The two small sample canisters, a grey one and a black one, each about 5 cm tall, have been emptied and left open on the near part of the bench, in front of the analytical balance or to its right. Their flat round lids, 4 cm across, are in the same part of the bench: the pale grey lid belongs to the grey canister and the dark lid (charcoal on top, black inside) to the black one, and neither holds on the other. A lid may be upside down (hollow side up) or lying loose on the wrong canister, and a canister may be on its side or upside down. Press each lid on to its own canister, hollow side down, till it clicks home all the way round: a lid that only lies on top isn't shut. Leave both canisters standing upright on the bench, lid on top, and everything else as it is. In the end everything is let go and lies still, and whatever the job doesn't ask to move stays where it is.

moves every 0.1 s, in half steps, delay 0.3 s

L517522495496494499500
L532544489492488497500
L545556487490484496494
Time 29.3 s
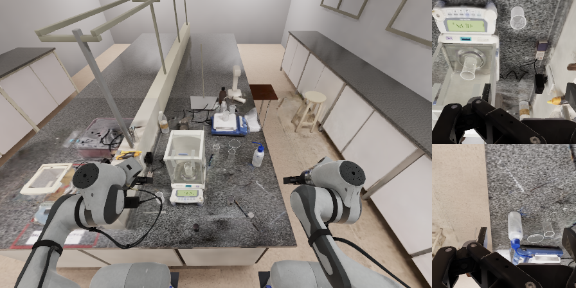C545 R591678363499588548400499499088e579637213 L414678361500587550400502498088e429637211

L541550487490484496494
L541550487490484496492
L543552487490484496500
L543554487490484496494
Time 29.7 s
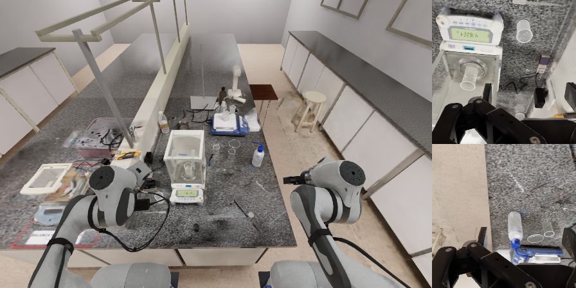C545 R591678363499588548400499499088e579637213 L421687359499590544401504489084e430636211

L544554489490484496500
L544552489490484496494
L544552491490484496500
L544552489490486496494
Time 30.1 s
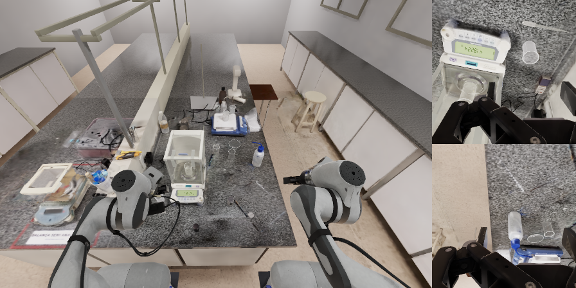C545 R591678363499588548400499499088e579637213 L429699356496593537403505477077e433635212

L544554489491486494500
L544554489493484495493
L544554489492484497500
L544554489490484496494
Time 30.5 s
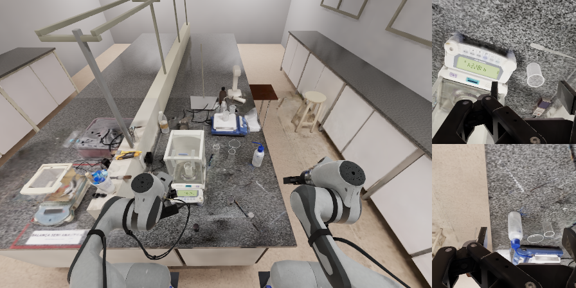C545 R591678363499588548400499499088e579637213 L438710353495596529406506466070e433632215

L544554489490484496500
L544554491490484496494
L544554489490486496500
L544552489490486496494
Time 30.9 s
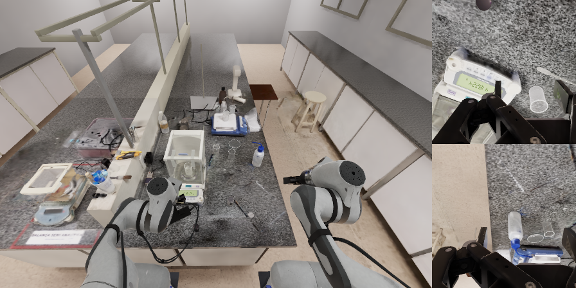C545 R591678363499588548400499499088e579637213 L447722350495598521411506454063e433626222

L544552489491484494500
L546552489491484494500
L546554489490484496500
L542550491490486496500
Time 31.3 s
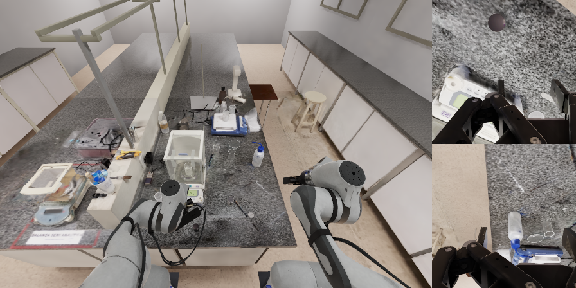C545 R591678363499588548400499499088e579637213 L456733347496599513417504444057e435619233

L536540492492488497500
L527532494494490497500e517490541
L516516499
L512514500498496500500
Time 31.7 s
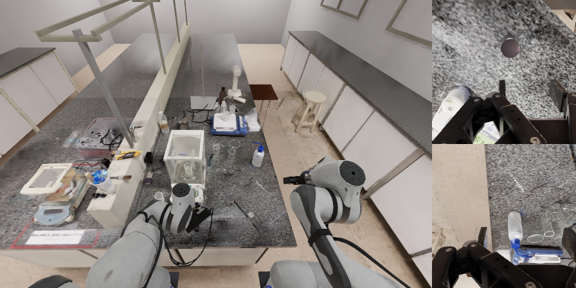C545 R591678363499588548400499499088e579637213 L464744344498600505424502435056e437614246

L512514498498496498500
L517520497496496497500
L514516498498496498500
L510512500498496500500
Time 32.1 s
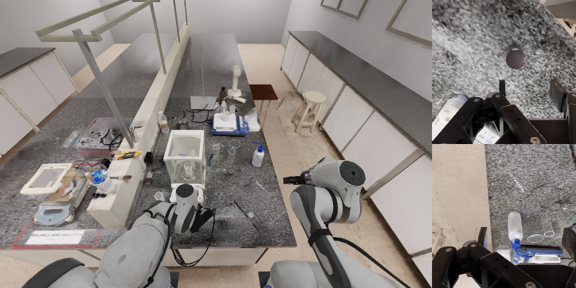C545 R591678363499588548400499499088e579637213 L468748343498600503427501432056e440612251

L509510497
L511510498498496500500
L510512500
L508508501498498498500
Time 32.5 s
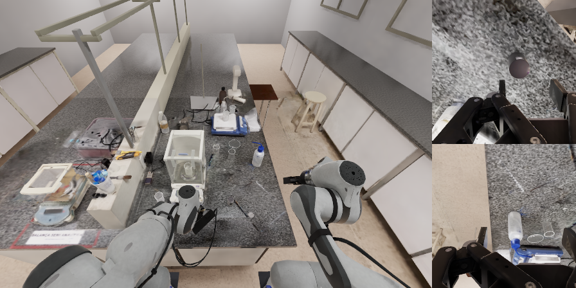C545 R591678363499588548400499499088e579637213 L470751342499600501429500430056e440611256

L504504503
hold
hold
hold
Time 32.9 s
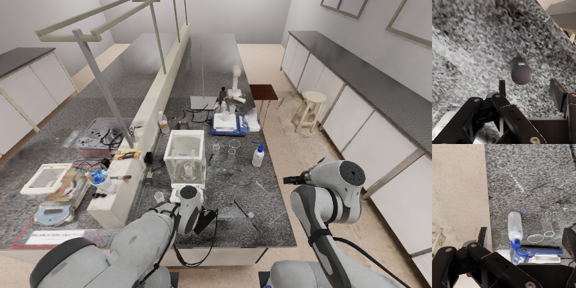C545 R591678363499588548400499499088e579637213 L472753342500600500430500429056e441611259

L500520500
L500538502
L500544502
L499532504
L500522502
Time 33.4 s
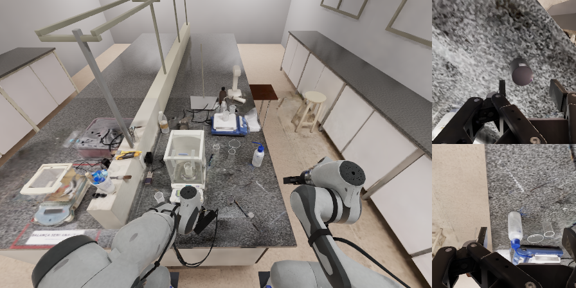C545 R591678363499588548400499499088e579637213 L472755342500600500430500429056e441610262

L500520500
L500518500
L500510500
L500510500
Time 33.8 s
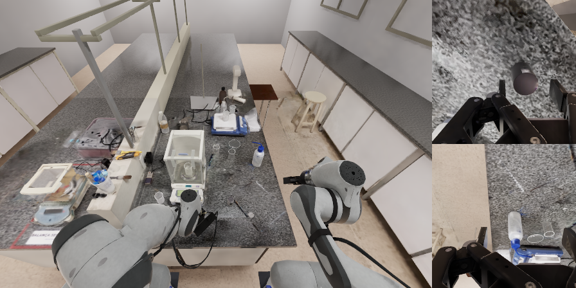C545 R591678363499588548400499499088e579637213 L472762342500600500430500429056e442610272

L500512500
L500514500
L502510502
L502508500
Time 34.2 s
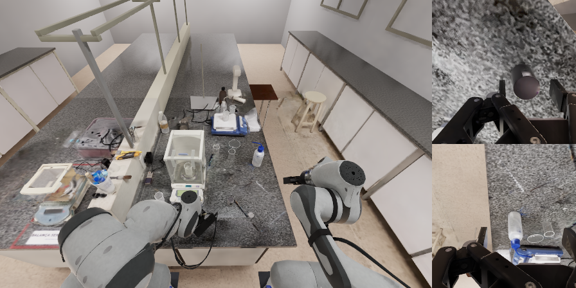C545 R591678363499588548400499499088e579637213 L472764342500600500430500429056e442610276

L502506500500498502460
L500502500500498500460
L500500502502500500460
L500500500500500500460
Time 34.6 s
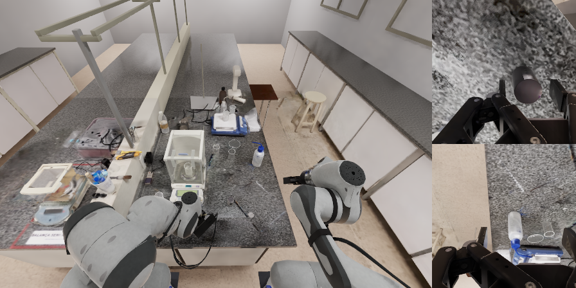C545 R591678363499588548400499499088e579637213 L472766342500600500430500428055e442610279

L500500498500500500467
L500500498500500500468
L500500498500500500468
R480514501490498512500 L504480499494494487490
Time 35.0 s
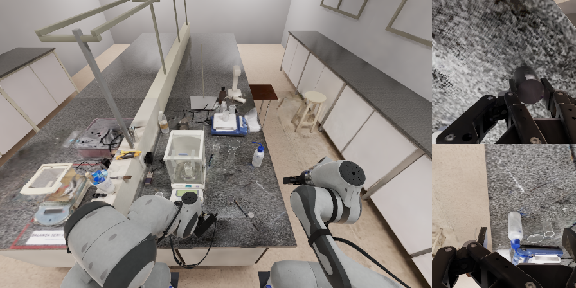C545 R591678363499588548400499499088e579637213 L472766342500600500431500428033e442610280

R459528501480494525500 L506462501488488472490
R450532506476492533494 L517450509488488464490
R452528506479494531494 L524456512488488465490
R453530500479494531493 L532466517488488465490
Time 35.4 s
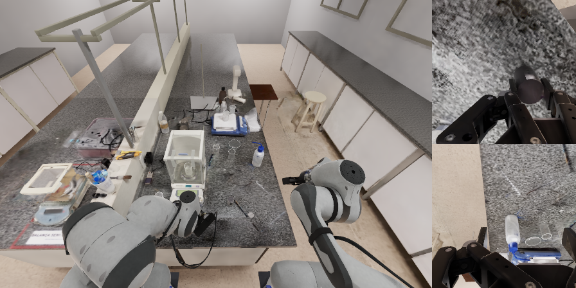C545 R588680362493590544400493499088e580635215 L472764342506600497433502425033e441610278

R451530502479494531500 L533468522488488465490
R452532506480496533495 L533468522488488465490
R451532504482496534500 L535470522488488465490
R449532502482496534495 L533470524488488465490
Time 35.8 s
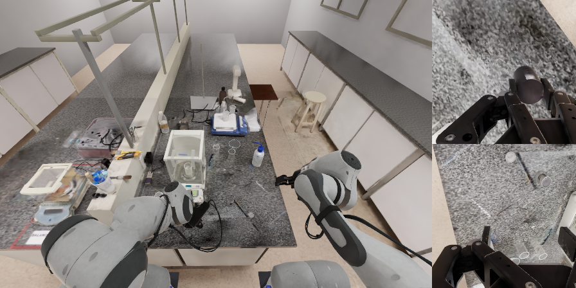C545 R578687363470591527405470498080e588627224 L477756345532594490443510419033e438609273

R449532504484498534500 L531470523488488465490
R446534507486498534495 L533470524488486465490
R446536505488498536500 L533470524488486465490
R444538505490500537494 L531470521489488468490
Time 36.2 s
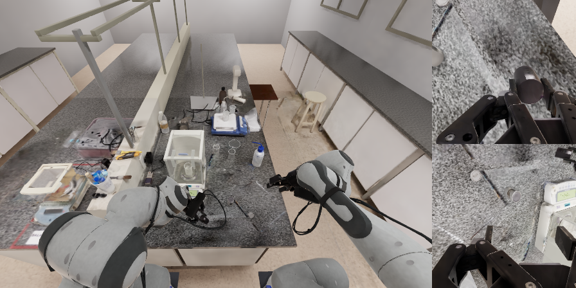C545 R567695363448584514415447502074e594621235 L484749349555582485454515412033e436609278

R446538507492500537500 L530468525489488468490
R442538507494500537493 L530468525488486465490
R444538509496500538500 L531470523488486465490
R444538509500498536495 L529472523489486466490
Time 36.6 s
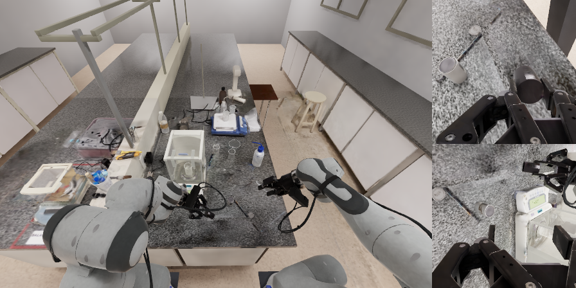C545 R554703363425566506434425508066e600616248 L492741353577562485469515406033e434610286

R444538509502498537500 L531470523489486468490
R444538507502498539500 L530470525487486467490
R446540507504496539500 L530470525487488467490
R468524509504498523500 L515484517495492481490
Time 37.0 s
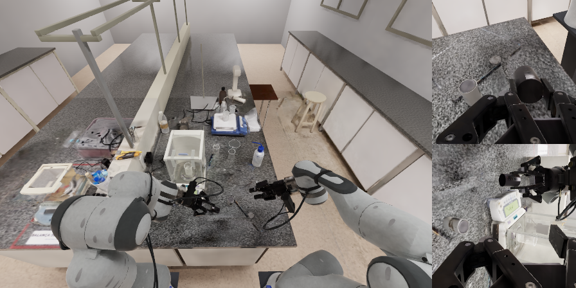C545 R544710364411546504454411509061e601613262 L498736357590542488481513403033e433612293

R474520512505498517500 L512486514497492483490
R469510505504498523500 L516478515493492481490
R469526501504496525500 L518480515491492478490
R477524504502496511500 L508494513496496489490
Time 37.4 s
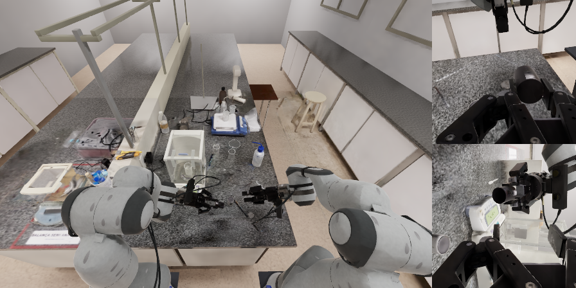C545 R534717365403526502475403506060e592611285 L503731361597524493491508401033e432614301

R482506509503498509500 L507490509497496491490
R489498506504500513500 L509488510498496489490
R488512500502498512500 L509490508496494489490
R482520501503498509500 L507496507497496491490
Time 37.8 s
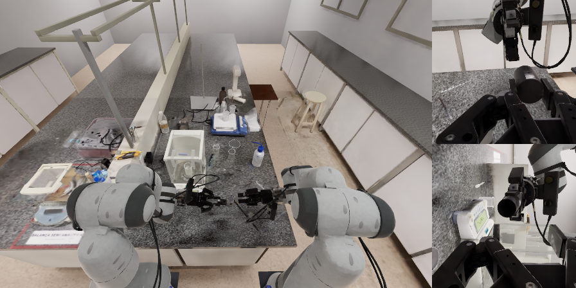C545 R529721365401513500487401504060e577614301 L506728363599512497496504400033e431616305

R483506505503498509500 L505492507499496492490
R491502503503500509500 L505492509497496491490
R491508503503498509500 L505494507497496491490
R488510502501498506500 L505494507499498494490
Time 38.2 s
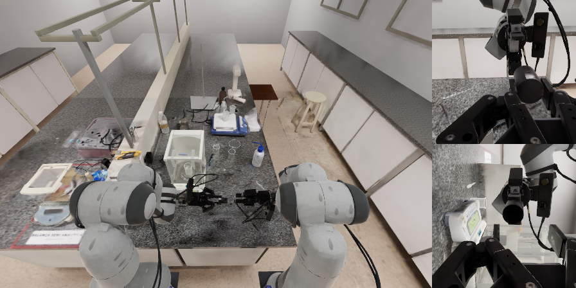C545 R526723365400506499494400501060e570617309 L508726364600505499499502400033e431617307

R493506503 L503496507
L501498504
R502496502
hold
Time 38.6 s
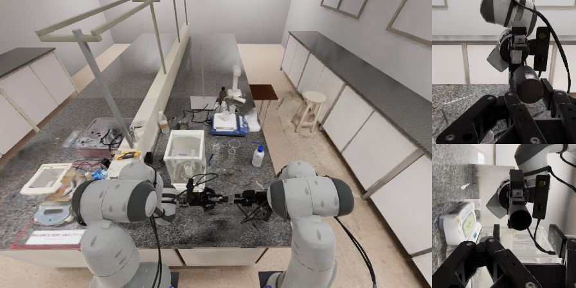C545 R524724366400501498499400500060e566620314 L509724365600501501501500400033e431618309

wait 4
R482498497
R466498494
R460500495
R480502499
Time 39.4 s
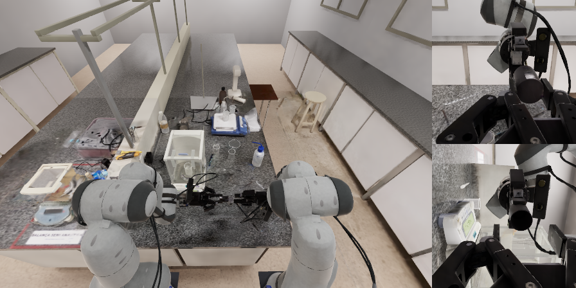C545 R523724366400500498500400500060e566620314 L509724365600500501501500400033e431618309

R488500502
R486500502
R480500501
R482502501
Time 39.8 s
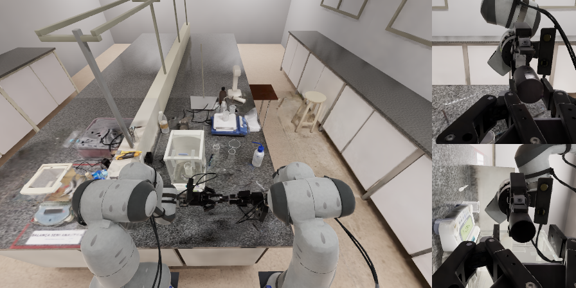C545 R518724365400501498499400500060e565619312 L509724365600500501501500400033e431618309

R486500502
R486500502
R488500500
R492500501500502502460
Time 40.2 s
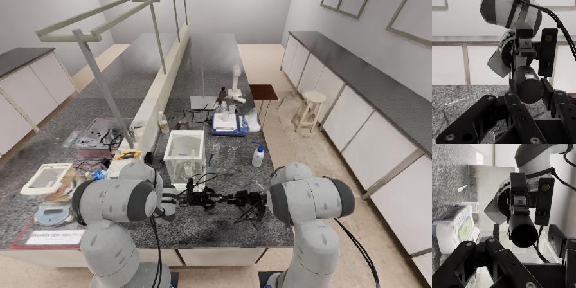C545 R514724365400500498500400500060e565619311 L509724365600500501501500400033e431618309

R494500501500502502460
R496500501500500500460
R497502504500500500460
R500500502500500500463
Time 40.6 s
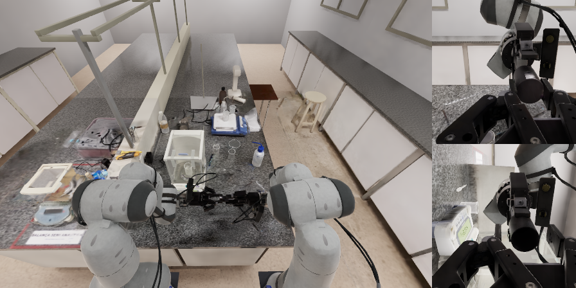C545 R512724365400500499500400501052e565619310 L509724365600500501501500400033e431618309

R500500502500500500468
R500500502500500500468
R500500502500500500468 L500502500500500500522
L498502500500500500522
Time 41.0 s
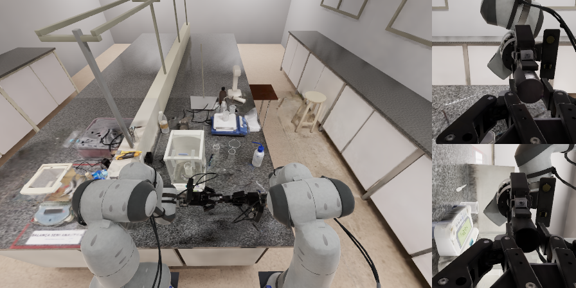C545 R512724365400500499500400501033e564619310 L509724365600500501501500400033e431618309

L498502500500500500522
L500500500500500500515
R511508498501500492490 L474498500500500500505
R523516496500500486490 L447498499
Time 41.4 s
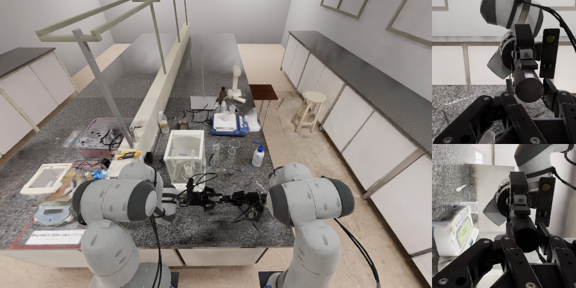C545 R512724365400500498500400501033e565619310 L509725365600500501501500400044e430618309

R517522493500500474490 L437498500502502511500
R506524491502500466490 L452498498504506523500
R493526491500500462490 L469496501507510534500
R497526491500500464490 L469496501509510534500
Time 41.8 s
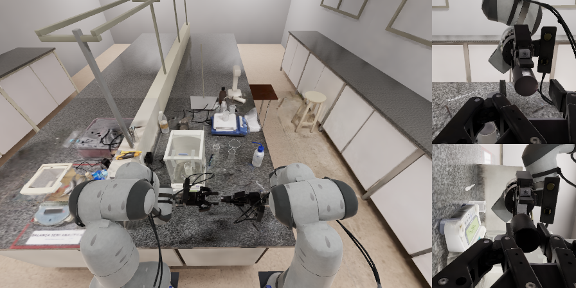C545 R515728365401510499490401500033e568617306 L500725366600503501501501400054e429617306

R503530492500500464490 L465502502507508534500
R502530490500500464490 L465502504507508534500
R499528492502500464490 L467500505508510536500
R501528492502498464490 L467500505506510536500
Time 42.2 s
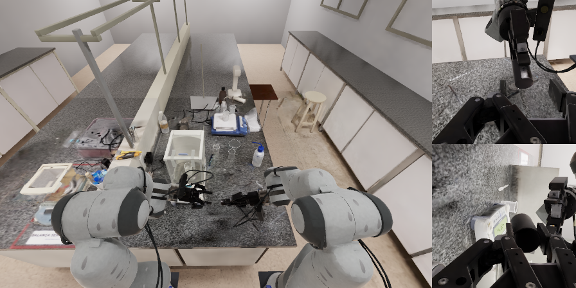C545 R515733364406534499466406500033e577612296 L494725366597525496494506400054e429613296

R501528492500498462490 L467502503507508534500
R501528494500500462490 L467502503509508534500
R501528492500500464490 L465502502508508536500
R501528492500500464490 L467500505506508536500
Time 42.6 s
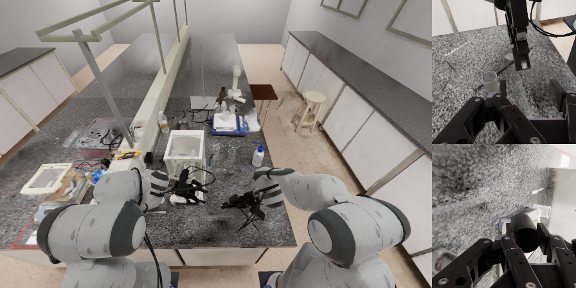C545 R515740362419558499442419499033e582610289 L487726367587549492485510402054e431610286

R503528494502500462490 L465500504507508534500
R501528494502500462490 L465502504509508534500
R503530494500500464490 L465500504508508536500
R504528499500500464490 L465500502506508536500
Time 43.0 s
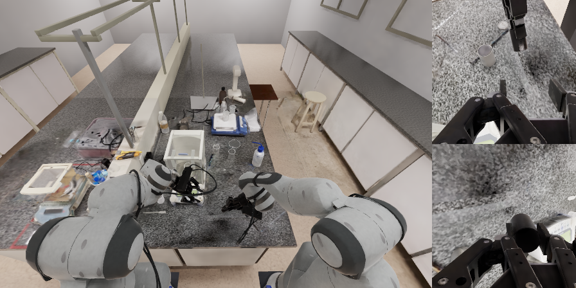C545 R515746361437578499422437499033e580610287 L479726368570570490476511404054e433609278

R504528499502500462490 L463500504507508534500
R503526496502500462490 L463502506509508534500
R505526497500500462490 L463500504508508536500
R506526501500500462490 L465500502508508536500
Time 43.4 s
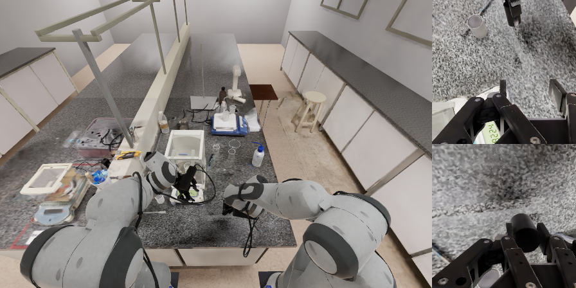C545 R515752360460592499408460499033e574610288 L472727370549587491466510406054e434609272

R506522503502500466490 L465500504507506532500
R502518502503500472490 L471502503506506527500
R502514500502500478490 L475502502505504521500
R502506502502500488490 L488500502504502513500
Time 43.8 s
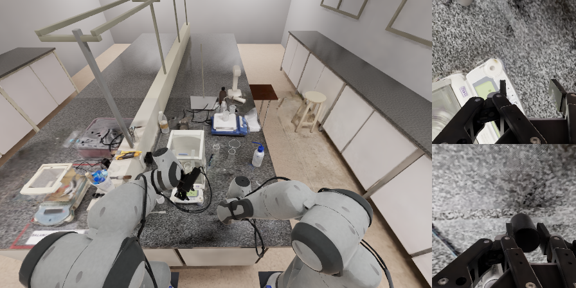C545 R516759358490599499401490498033e567612291 L463727371523597495457505410054e437609268

L488500500502502511500
R502496502 L486500500502502512500
R502498502 L484498501504502515500
L484498501506502515500
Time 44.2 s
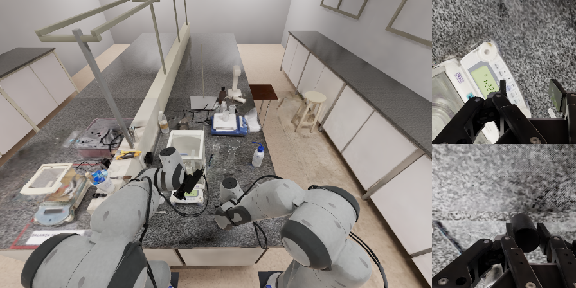C545 R516761358500600499400500499033e563613293 L460727372512599497454503411054e438610267

L484500501504502513500
L490500500503500507500
L496500501
hold
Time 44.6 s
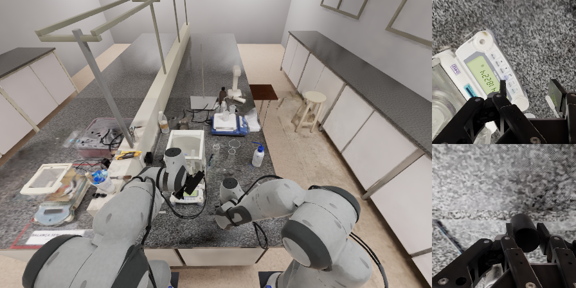C545 R516761358500600500400500499033e564613293 L457727372501600499451500413054e439610266

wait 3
R500512502
R498522502
R498528502
R494522501
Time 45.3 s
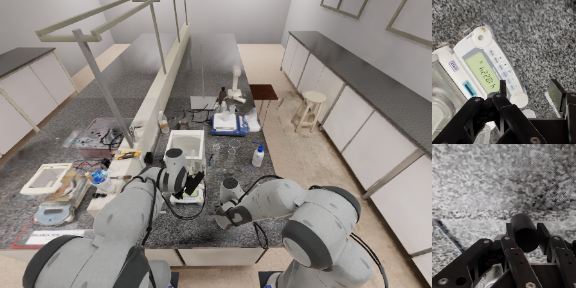C545 R516761358500600500400500498033e563613293 L456727372500600500452500413054e439610266

R496510501
R498508502
R498512500
R496518499
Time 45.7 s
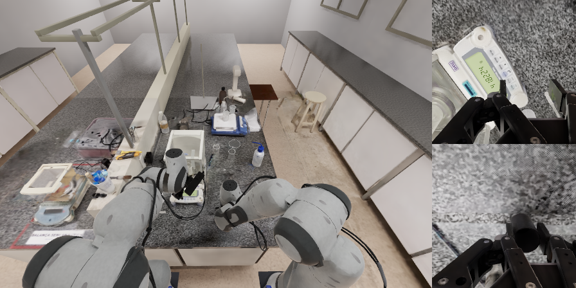C545 R516765358500600500400500498033e560614295 L456727372500600500452500412054e439610265

R496516499
R498514500
R498514500498500498522
R498514500498500498522
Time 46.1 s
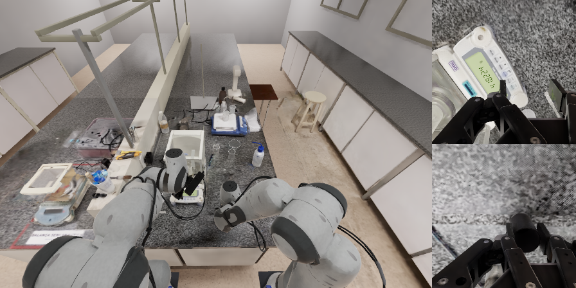C545 R516767359499600501400499498033e558615296 L456727372500600500452500412054e439610265

R500514498498500498522
R498506500500502500515
R496498499500502502505
hold
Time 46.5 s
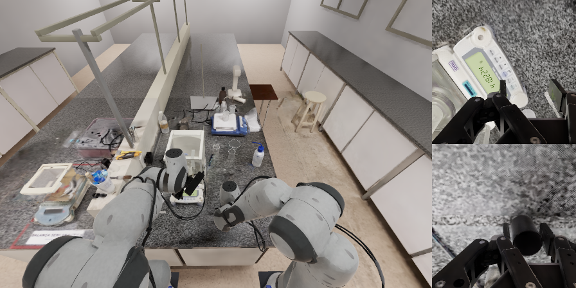C545 R516769358500600500400500498045e557615297 L456727372500600500452500412054e439610265

hold
hold
hold
R502468502
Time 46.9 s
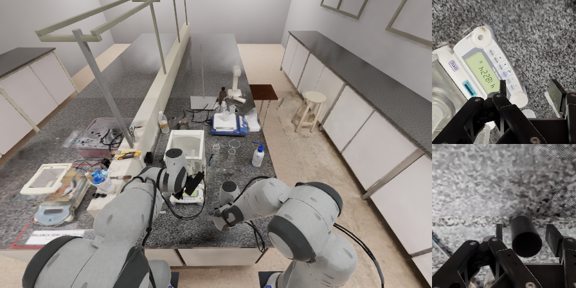C545 R516769358500600500400500499055e557615297 L456727372500600500452500412054e439610265

R501438506
R510430526
R517450543
R522478561
R518482560
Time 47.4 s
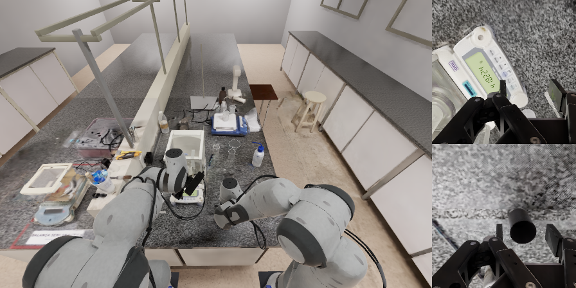C545 R516761360499600500400499499054e562613294 L456727372500600500452500412054e439610265

R515484553
R513488543
R511492534
R505496519
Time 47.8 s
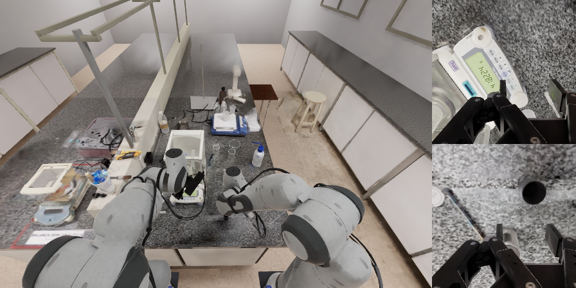C545 R520754372500600500400500499054e565613294 L456727372500600500452500412054e439610265

R503494517
R503496517
R507496521
R505496517
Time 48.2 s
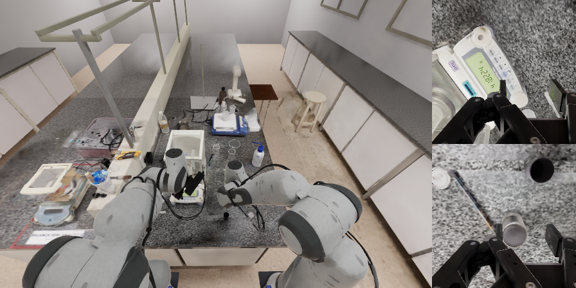C545 R522752377500600500400500499054e565613296 L456727372500600500452500412054e439610265

R504496515
R504496515
R506498515
R504498513
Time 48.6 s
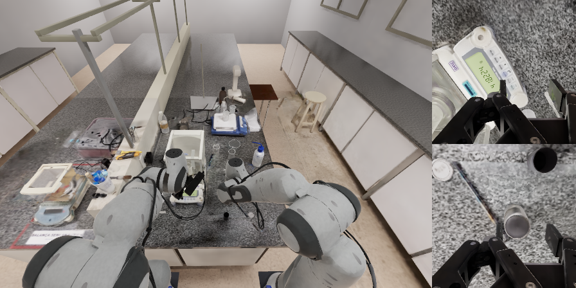C545 R523751380500600500400500499054e564614297 L456727372500600500452500412054e439610265

R501498506
hold
hold
hold
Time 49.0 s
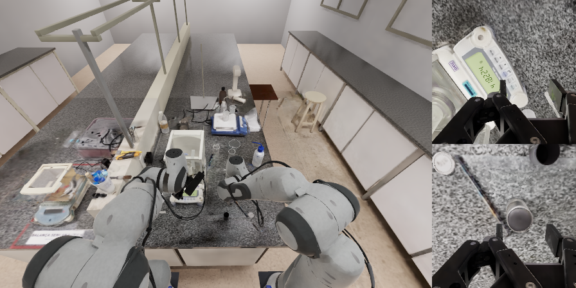C545 R523751383500600500400500499054e564614298 L456727372500600500452500412054e439610265

R500518502
R500532502
R499536504
R498518502
R498508502
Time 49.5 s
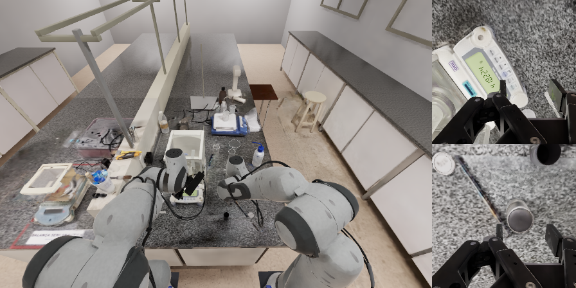C545 R524752383500600499400500499054e563614298 L456727372500600500452500412054e439610265

R500510500
R500516500
R500516502
R500512502
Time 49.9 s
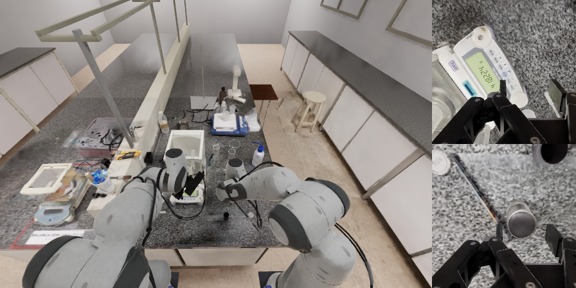C545 R523757383500600499400500499054e560616301 L456727372500600500452500412054e439610265

R500512502
R498512502
R498510502
R500504502
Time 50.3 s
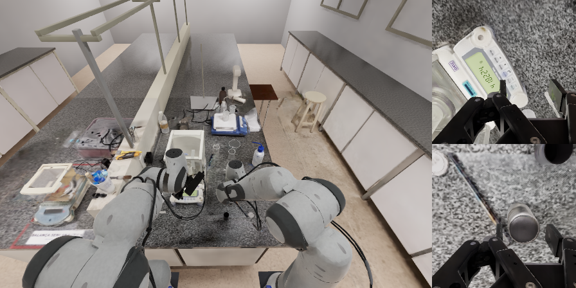C545 R524759383500600499400500499054e559617302 L456727372500600500452500412054e439610265

hold
R500500502500500500460
R498500500500500500460
R500500500500500500460
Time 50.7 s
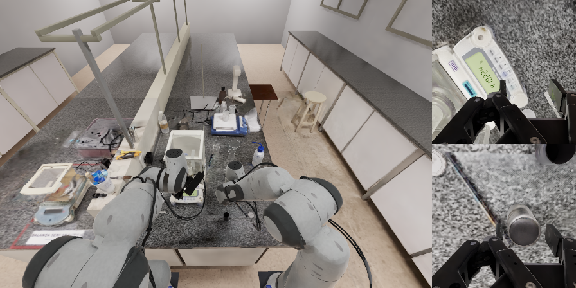C545 R524761383500600499400500499054e558617303 L456727372500600500452500412054e439610265

R502500500500500500460
R500500500500500500464
R500500500500500500464
R500500500500500500464
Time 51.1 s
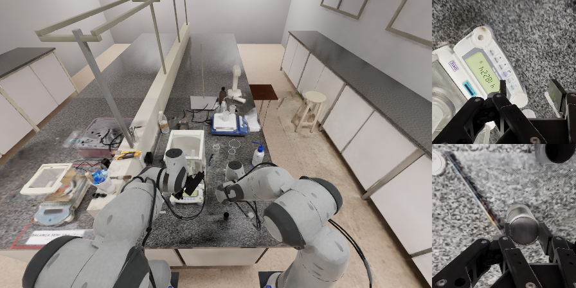C545 R523761383500600500400500499036e558617303 L456727372500600500452500412054e439610265

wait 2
R500486500
R500470500
R500458500
R502458498
R502480498
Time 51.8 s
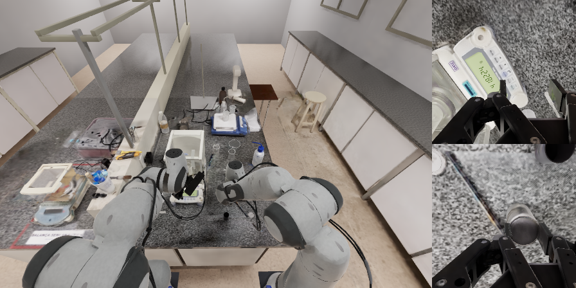C545 R523760383500600500400500499036e558617303 L456727372500600500452500412054e439610265

R502494500
hold
hold
hold
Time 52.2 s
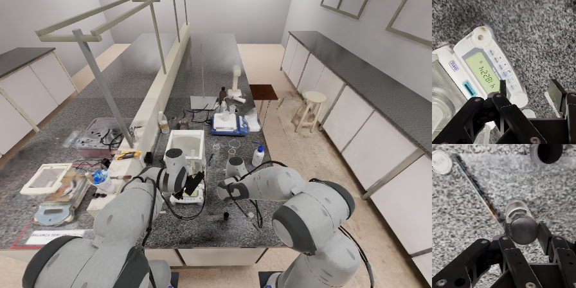C545 R523753383499600499400499499036e562615299 L456727372500600500452500412054e439610265

hold
hold
hold
hold
R492496474500512498490
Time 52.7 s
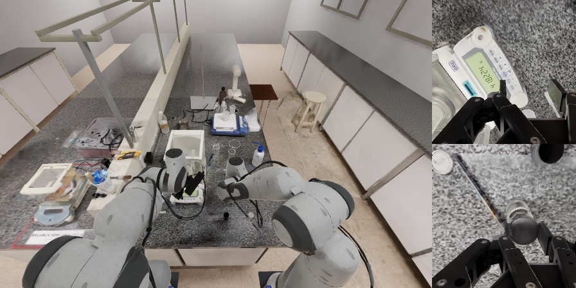C545 R524753383500600499400500499036e562615299 L456727372500600500452500412054e439610265

R482494448500524498490
R479490434502526500490
R486490449502522502490
R494494463500518500490
R493496481500510500490
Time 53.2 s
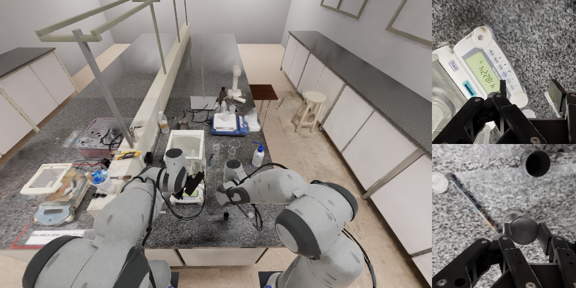C545 R521753377501600500401501511036e564614297 L456727372500600500452500412054e439610265

R491496480500508500490
R495496479500510500490
R496496477500510500490
R495496481500508500490
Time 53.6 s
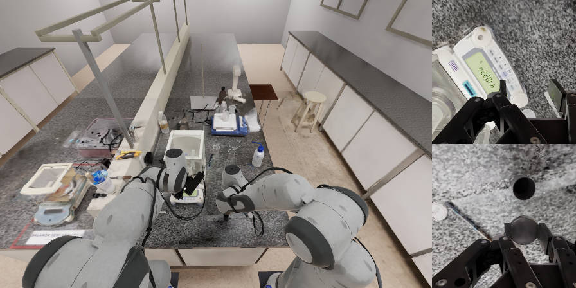C545 R519752370500600500403500523036e567612292 L456727372500600500452500412054e439610265

R496496485500506500490
R496496485500506500490
R495496483500506500490
R496496485500506500490
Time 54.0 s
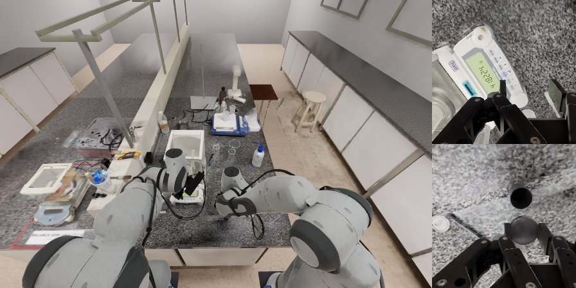C545 R518751366500600500404500529036e568611291 L456727372500600500452500412054e439610265

R498498489
R501498496
hold
hold
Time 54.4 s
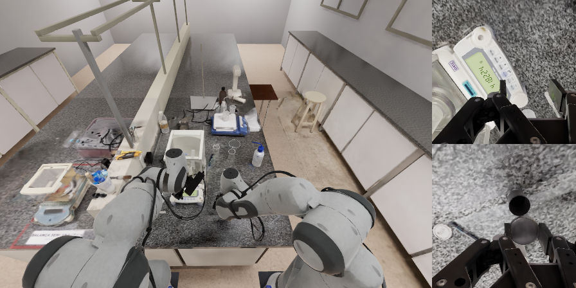C545 R517751364500600500406500533036e569611290 L456727372500600500452500412054e439610265

R500516490
R497530481
R493536481
R492530488
R495520495
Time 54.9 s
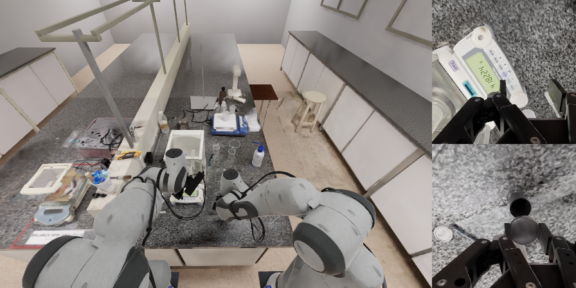C545 R517753362501600500406501533036e568611290 L456727372500600500452500412054e439610265

R497518495
R497516495
R496512497
R498510500
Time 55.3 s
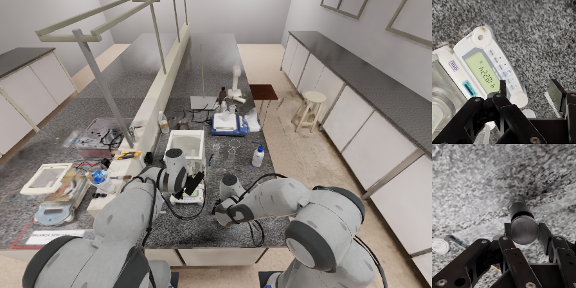C545 R516758360501600500406501533036e565612292 L456727372500600500452500412054e439610265

R498512500
R498514500
R498512500
R498506500500500500518
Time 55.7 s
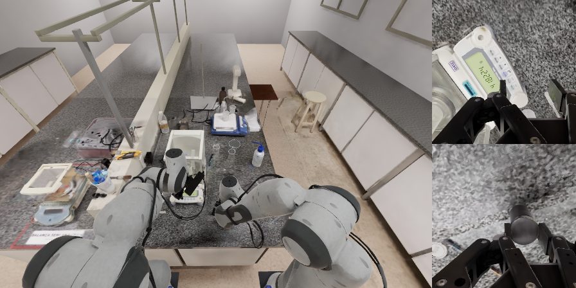C545 R516760360501600500406500533036e564613293 L456727372500600500452500412054e439610265

R498504498500500500518
R498504498500500500518
R498504500500500500511
hold
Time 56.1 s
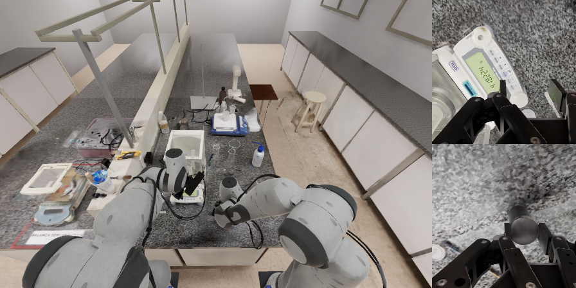C545 R516762360500600500406500533040e562613294 L456727372500600500452500412054e439610265

hold
hold
hold
hold
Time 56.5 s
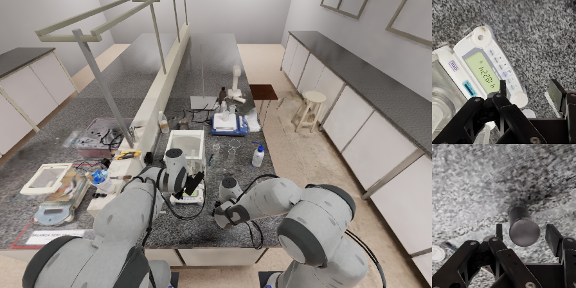C545 R516762360501600500406501533055e562613294 L456727372500600500452500412054e439610265

hold
R502482502
R503466507
R503466505498500500460
R504482501500500500460
R502502498500500500460
R502504498500500500460
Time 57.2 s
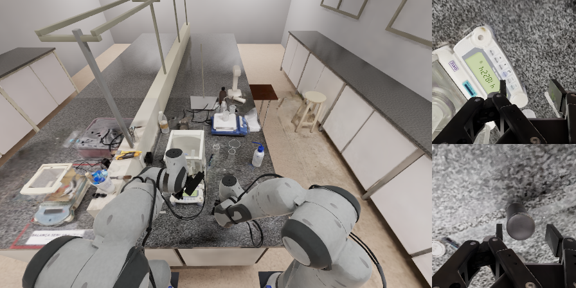C545 R516758361500600500406500533053e564613293 L456727372500600500452500412054e439610265

R500504500500500500469
R500506502500498500479
R500510500500498500489
R500512500
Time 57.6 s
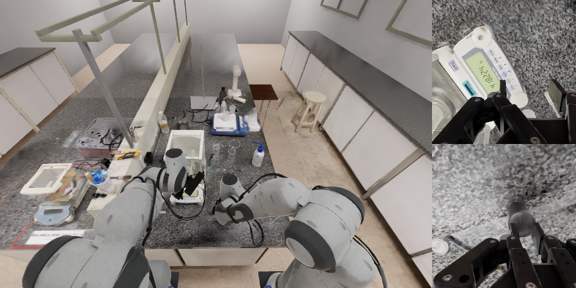C545 R516758360500600500406500533012e565612292 L456727372500600500452500412054e439610265

R498512500
R500512500
R500510498
R502510498
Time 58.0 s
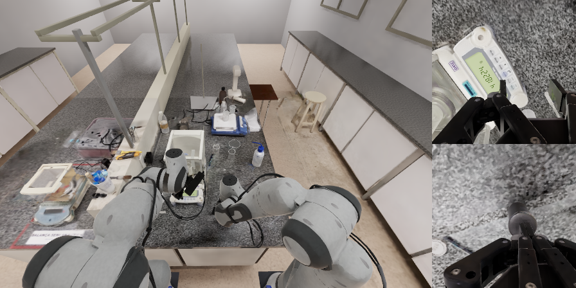C545 R516760361500600500405500533000e564613293 L456727372500600500452500412054e439610265

R503512496
R505514495
R505516495
R507518493
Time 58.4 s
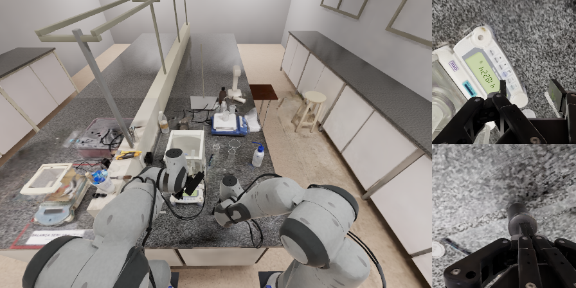C545 R516761361500600500405500533000e563613294 L456727372500600500452500412054e439610265

R505516493
R505516493
R505516493
R505516493
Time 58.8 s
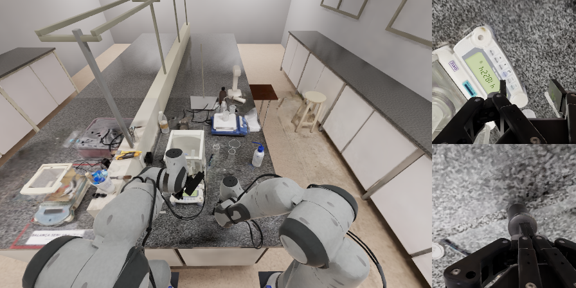C545 R516761361499600500405499533000e563613294 L456727372500600500452500412054e439610265

R505516493
R505516493
R505516493
R505516493
R505516493
R505516493
R505516493
R505516493
R505516493
R509486497
R510456500
R534458504500494498514
R556476505500488498508
R570514506500486498517
R561516508502484500509
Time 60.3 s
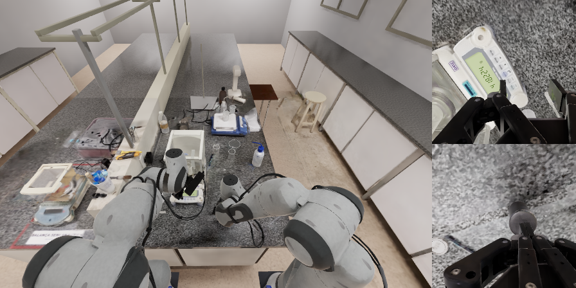C545 R517757361500600500405500532002e566612292 L456727372500600500452500412054e439610265

R558514506500484502522
R560512504500484500513
R560514506500484500525
R558514506502484500517
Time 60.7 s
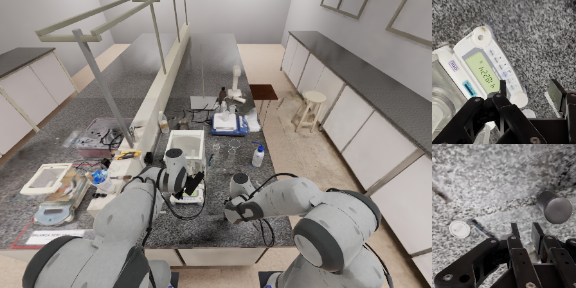C545 R530758362500600500402500521021e571611290 L456727372500600500452500412054e439610265

R556512505500486500521
R548510504500488500515
R536508504500490500505
R520506501
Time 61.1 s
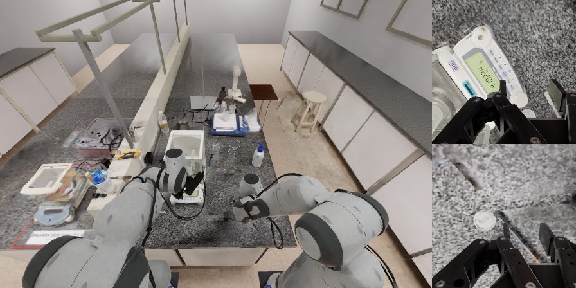C545 R543761364500600500400500510045e574611291 L456727372500600500452500412054e439610265

R516506501500496500500
R516504501
R522506502500496500500
R518504501
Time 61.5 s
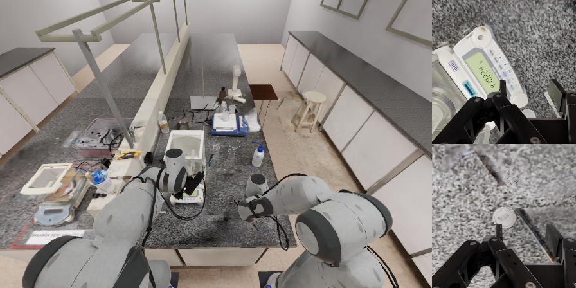C545 R549762364500600500400500504055e575611292 L456727372500600500452500412054e439610265

R514504500502496500500
R514504500502494500500
R516506501
R512504500
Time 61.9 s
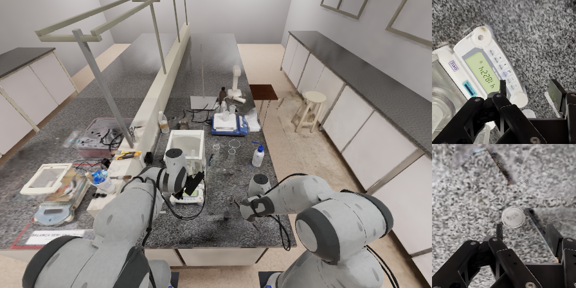C545 R552763365500600500400500501054e575611292 L456727372500600500452500412054e439610265

R506502501
hold
hold
hold
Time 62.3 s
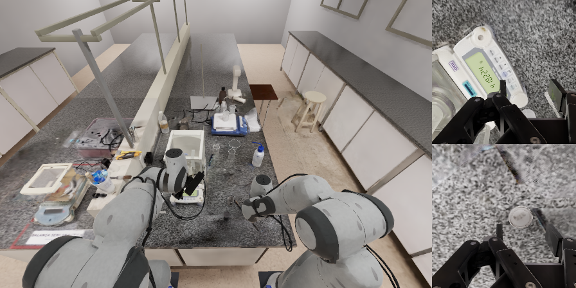C545 R555764365500600500400500499054e575611293 L456727372500600500452500412054e439610265

R500516498500498500500
R498530498
R496536497
R494520499
R496510501
R498510500
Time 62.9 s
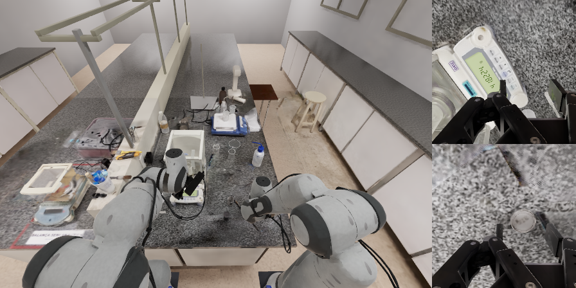C545 R555768364501600500400501499054e573612295 L456727372500600500452500412054e439610265

R498518500
R498516502
R500512502
R500510500
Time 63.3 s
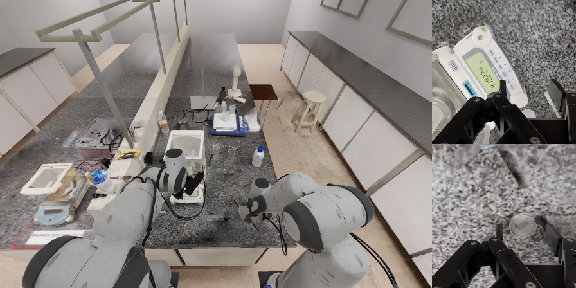C545 R555771364500600500400500498054e569613299 L456727372500600500452500412054e439610265

R500510500
R498510500
R498504502
hold
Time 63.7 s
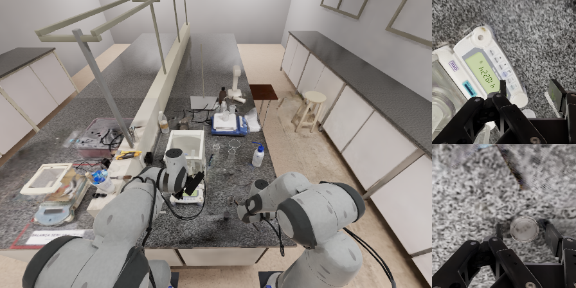C545 R555774364500600500400500498054e567615301 L456727372500600500452500412054e439610265

R500500502498500500460
R498500500498500500460
R498500500500500500460
R500500500500500500460
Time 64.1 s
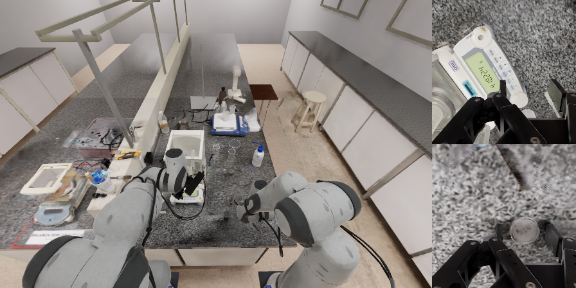C545 R555774364500600500400500499053e566615302 L456727372500600500452500412054e439610265

R500500498500500500464
R500500498500500500464
R500500498500500500464
R496476501500512500490
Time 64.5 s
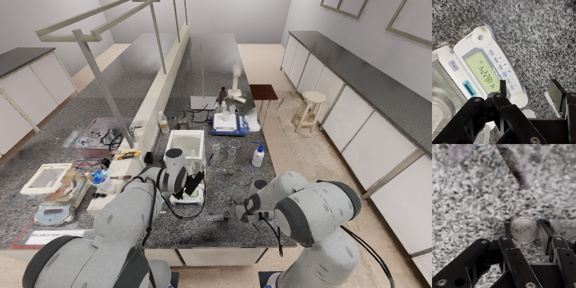C545 R555774365500600500400500498037e566615302 L456727372500600500452500412054e439610265

R491452505500524500490
R473442518500528502490
R463456524500530502490
R456472533498530498490
R452474535498528498490
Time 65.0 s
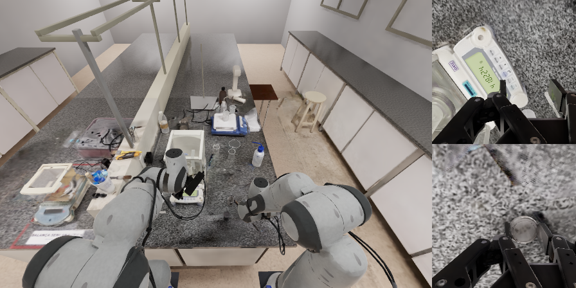C545 R553768366500600500401500511037e569613298 L456727372500600500452500412054e439610265

R453470537500528500490
R458472536500528500490
R454472531500528500490
R450472534500530500490
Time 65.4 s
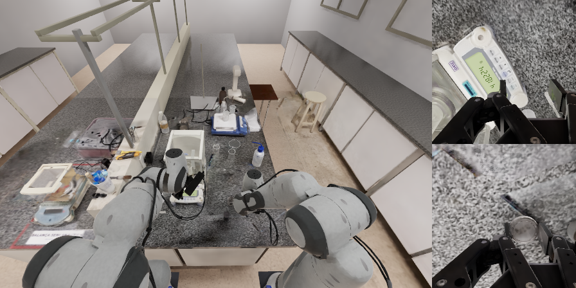C545 R544761372500600500406500533037e570612296 L456727372500600500452500412054e439610265

R456474531500526500490
R465478527500522500490
R470482521500518500490
R482490511500508500490
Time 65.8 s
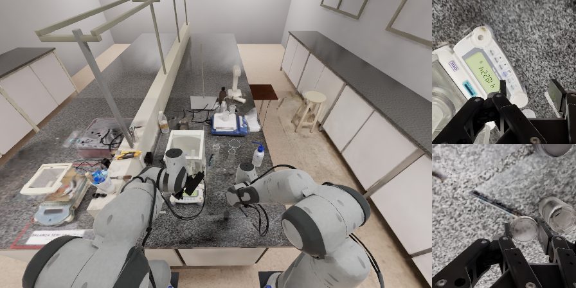C545 R535756379500600500415500553037e567613297 L456727372500600500452500412054e439610265

R484492510498508500490
R484492510500510500490
R482488513500508500490
R484490510500508500490
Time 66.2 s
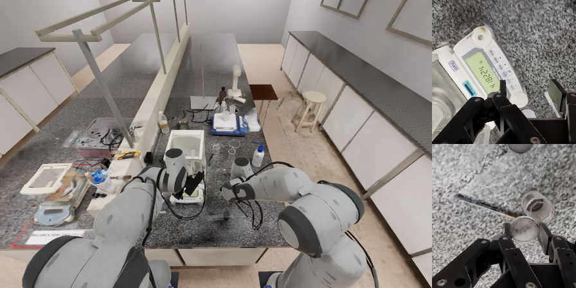C545 R531753382501600500422500562037e565614298 L456727372500600500452500412054e439610265

R488492510500508500490
R486492510500506502490
R485492508500506502490
R487494506
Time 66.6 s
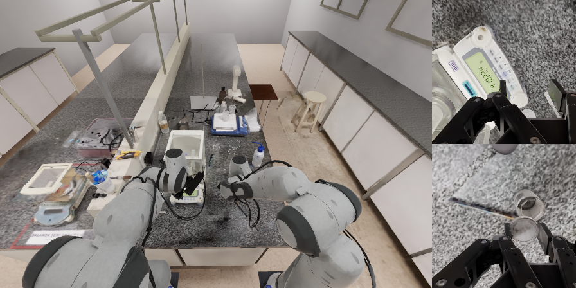C545 R529751384501600500425501567037e564614298 L456727372500600500452500412054e439610265

R491496505
R495498503
R496498501
R496498501
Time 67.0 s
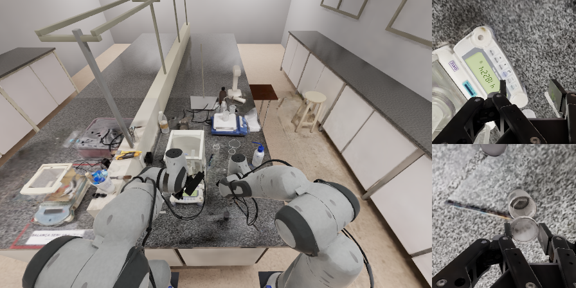C545 R527750385500600500428500569037e564614298 L456727372500600500452500412054e439610265

R496498501
hold
hold
hold
hold
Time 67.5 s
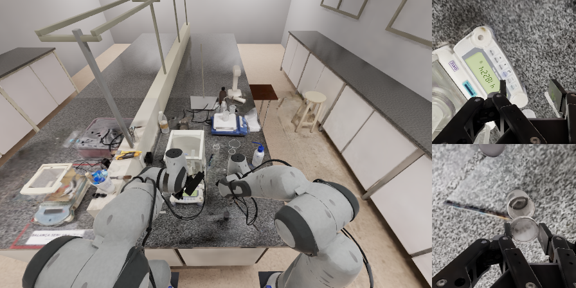C545 R526750386500600500428500569037e563614299 L456727372500600500452500412054e439610265

R491520492
R485540483
R484550485
R491544492
R498524500
R500514502
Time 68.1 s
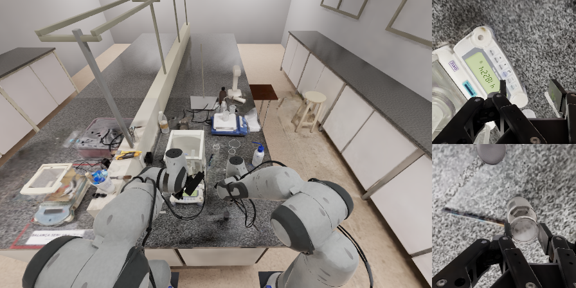C545 R524755383500600499428501569037e561615300 L456727372500600500452500412054e439610265

R500508502
R500508500
R500510500
R500510498
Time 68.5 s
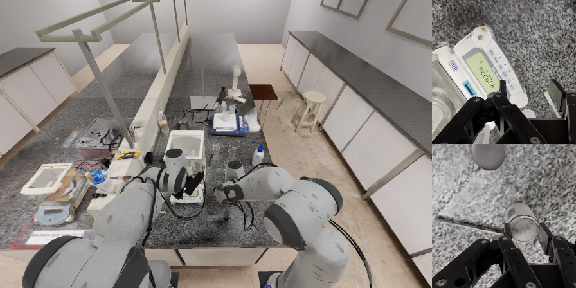C545 R524760383500600500428500569037e558617303 L456727372500600500452500412054e439610265

R503512496
R503516494
R503518494
R503520494
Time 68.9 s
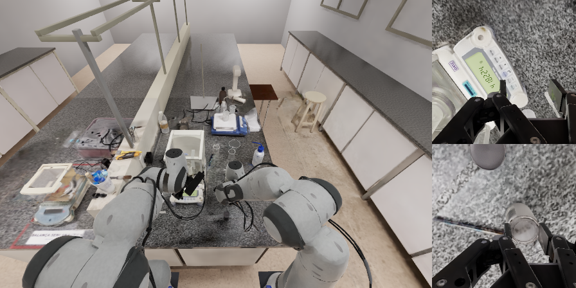C545 R524761383500600500428500569037e557617303 L456727372500600500452500412054e439610265

R503518494
R503518494
R502482498
R500444500
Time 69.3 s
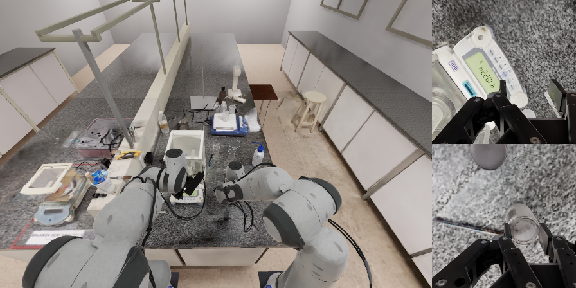C545 R524761383500600500428500569037e557617303 L456727372500600500452500412054e439610265

R500446502
R500474498
R504512499
R500510500
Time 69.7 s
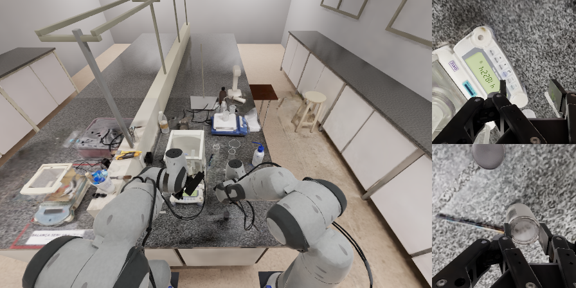C545 R523755383500600500428500569037e559616301 L456727372500600500452500412054e439610265

R498496500
R500496500
hold
hold
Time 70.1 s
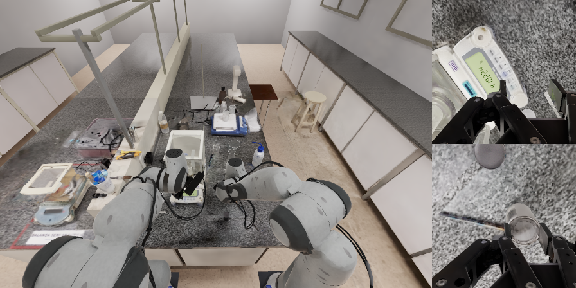C545 R523755383500600500428500569037e561615300 L456727372500600500452500412054e439610265

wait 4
R500512500
R500520500
R500524500
R498518500
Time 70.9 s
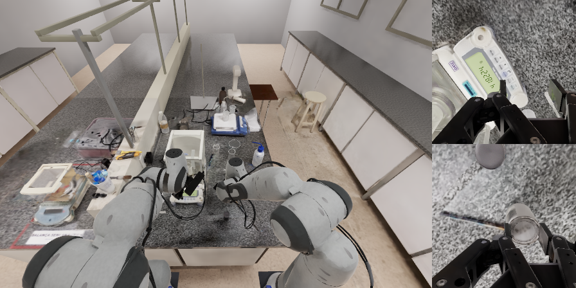C545 R524755383500600500428500569037e561615300 L456727372500600500452500412054e439610265

R498506500
R498506500
R498510500
R500514500
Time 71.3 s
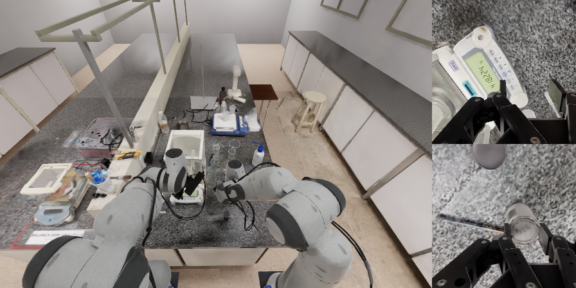C545 R524759383500600500428500569037e559617302 L456727372500600500452500412054e439610265

R500512502
R498508500
R498502500500502500518
R498504500500502500518
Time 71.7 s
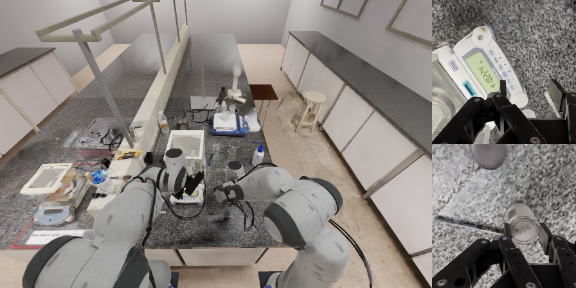C545 R524761383500600500428500569037e558617303 L456727372500600500452500412054e439610265

R498502500500500500518
R498502500500500500511
hold
hold
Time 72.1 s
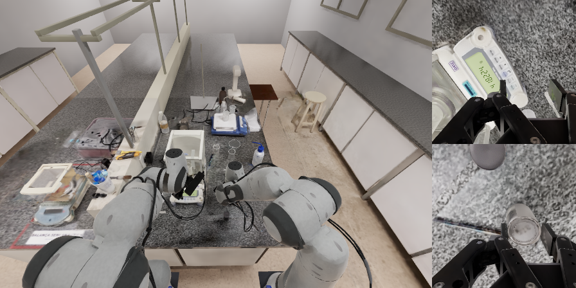C545 R524762383500600500428500570048e557618303 L456727372500600500452500412054e439610265

hold
R500480500
R500460500
R500432498
R503422496
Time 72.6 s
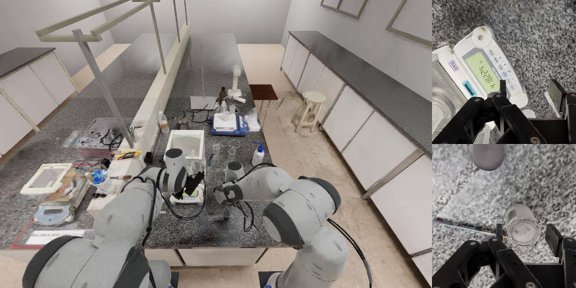C545 R523761383500600500428500570055e558617303 L456727372500600500452500412054e439610265

R502420498
R504424499
R504458499
R502490498
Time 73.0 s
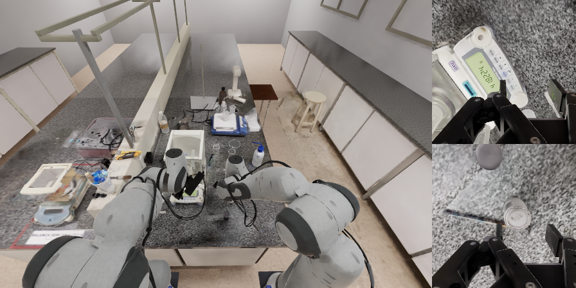C545 R523748383500600500428500570055e564614297 L456727372500600500452500412054e439610265

R502510500
R500504502
hold
hold
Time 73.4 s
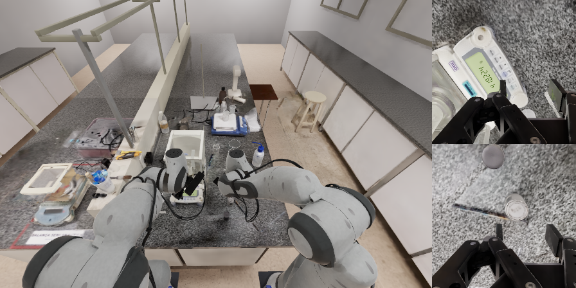C545 R523740383500600500428500570055e569612293 L456727372500600500452500412054e439610265

hold
hold
hold
hold
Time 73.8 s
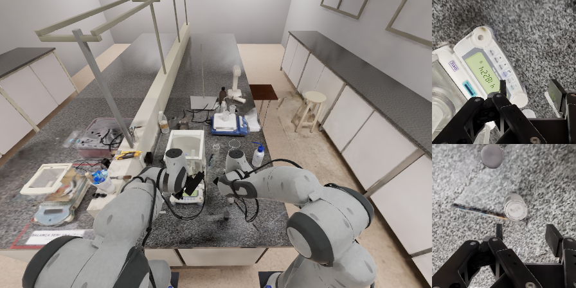C545 R523740383500600500428500570055e569612293 L456727372500600500452500412054e439610265

hold
hold
hold
hold
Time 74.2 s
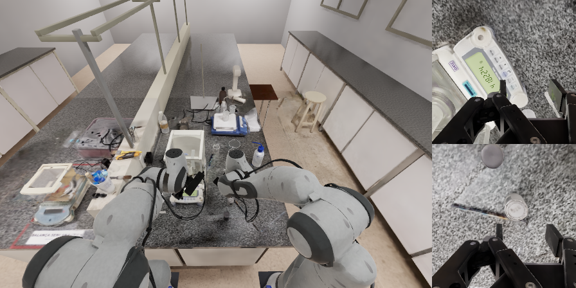C545 R523740383500600500428500570055e569612293 L456727372500600500452500412054e439610265

hold
hold
hold
hold
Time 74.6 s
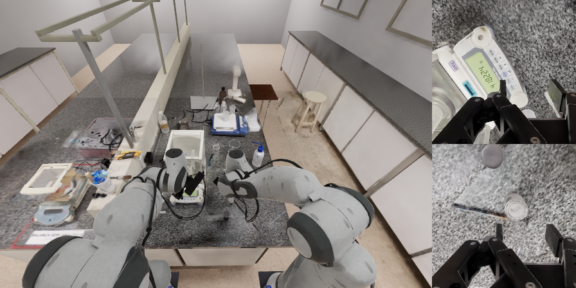C545 R523740383500600500428500570055e569612293 L456727372500600500452500412054e439610265

done
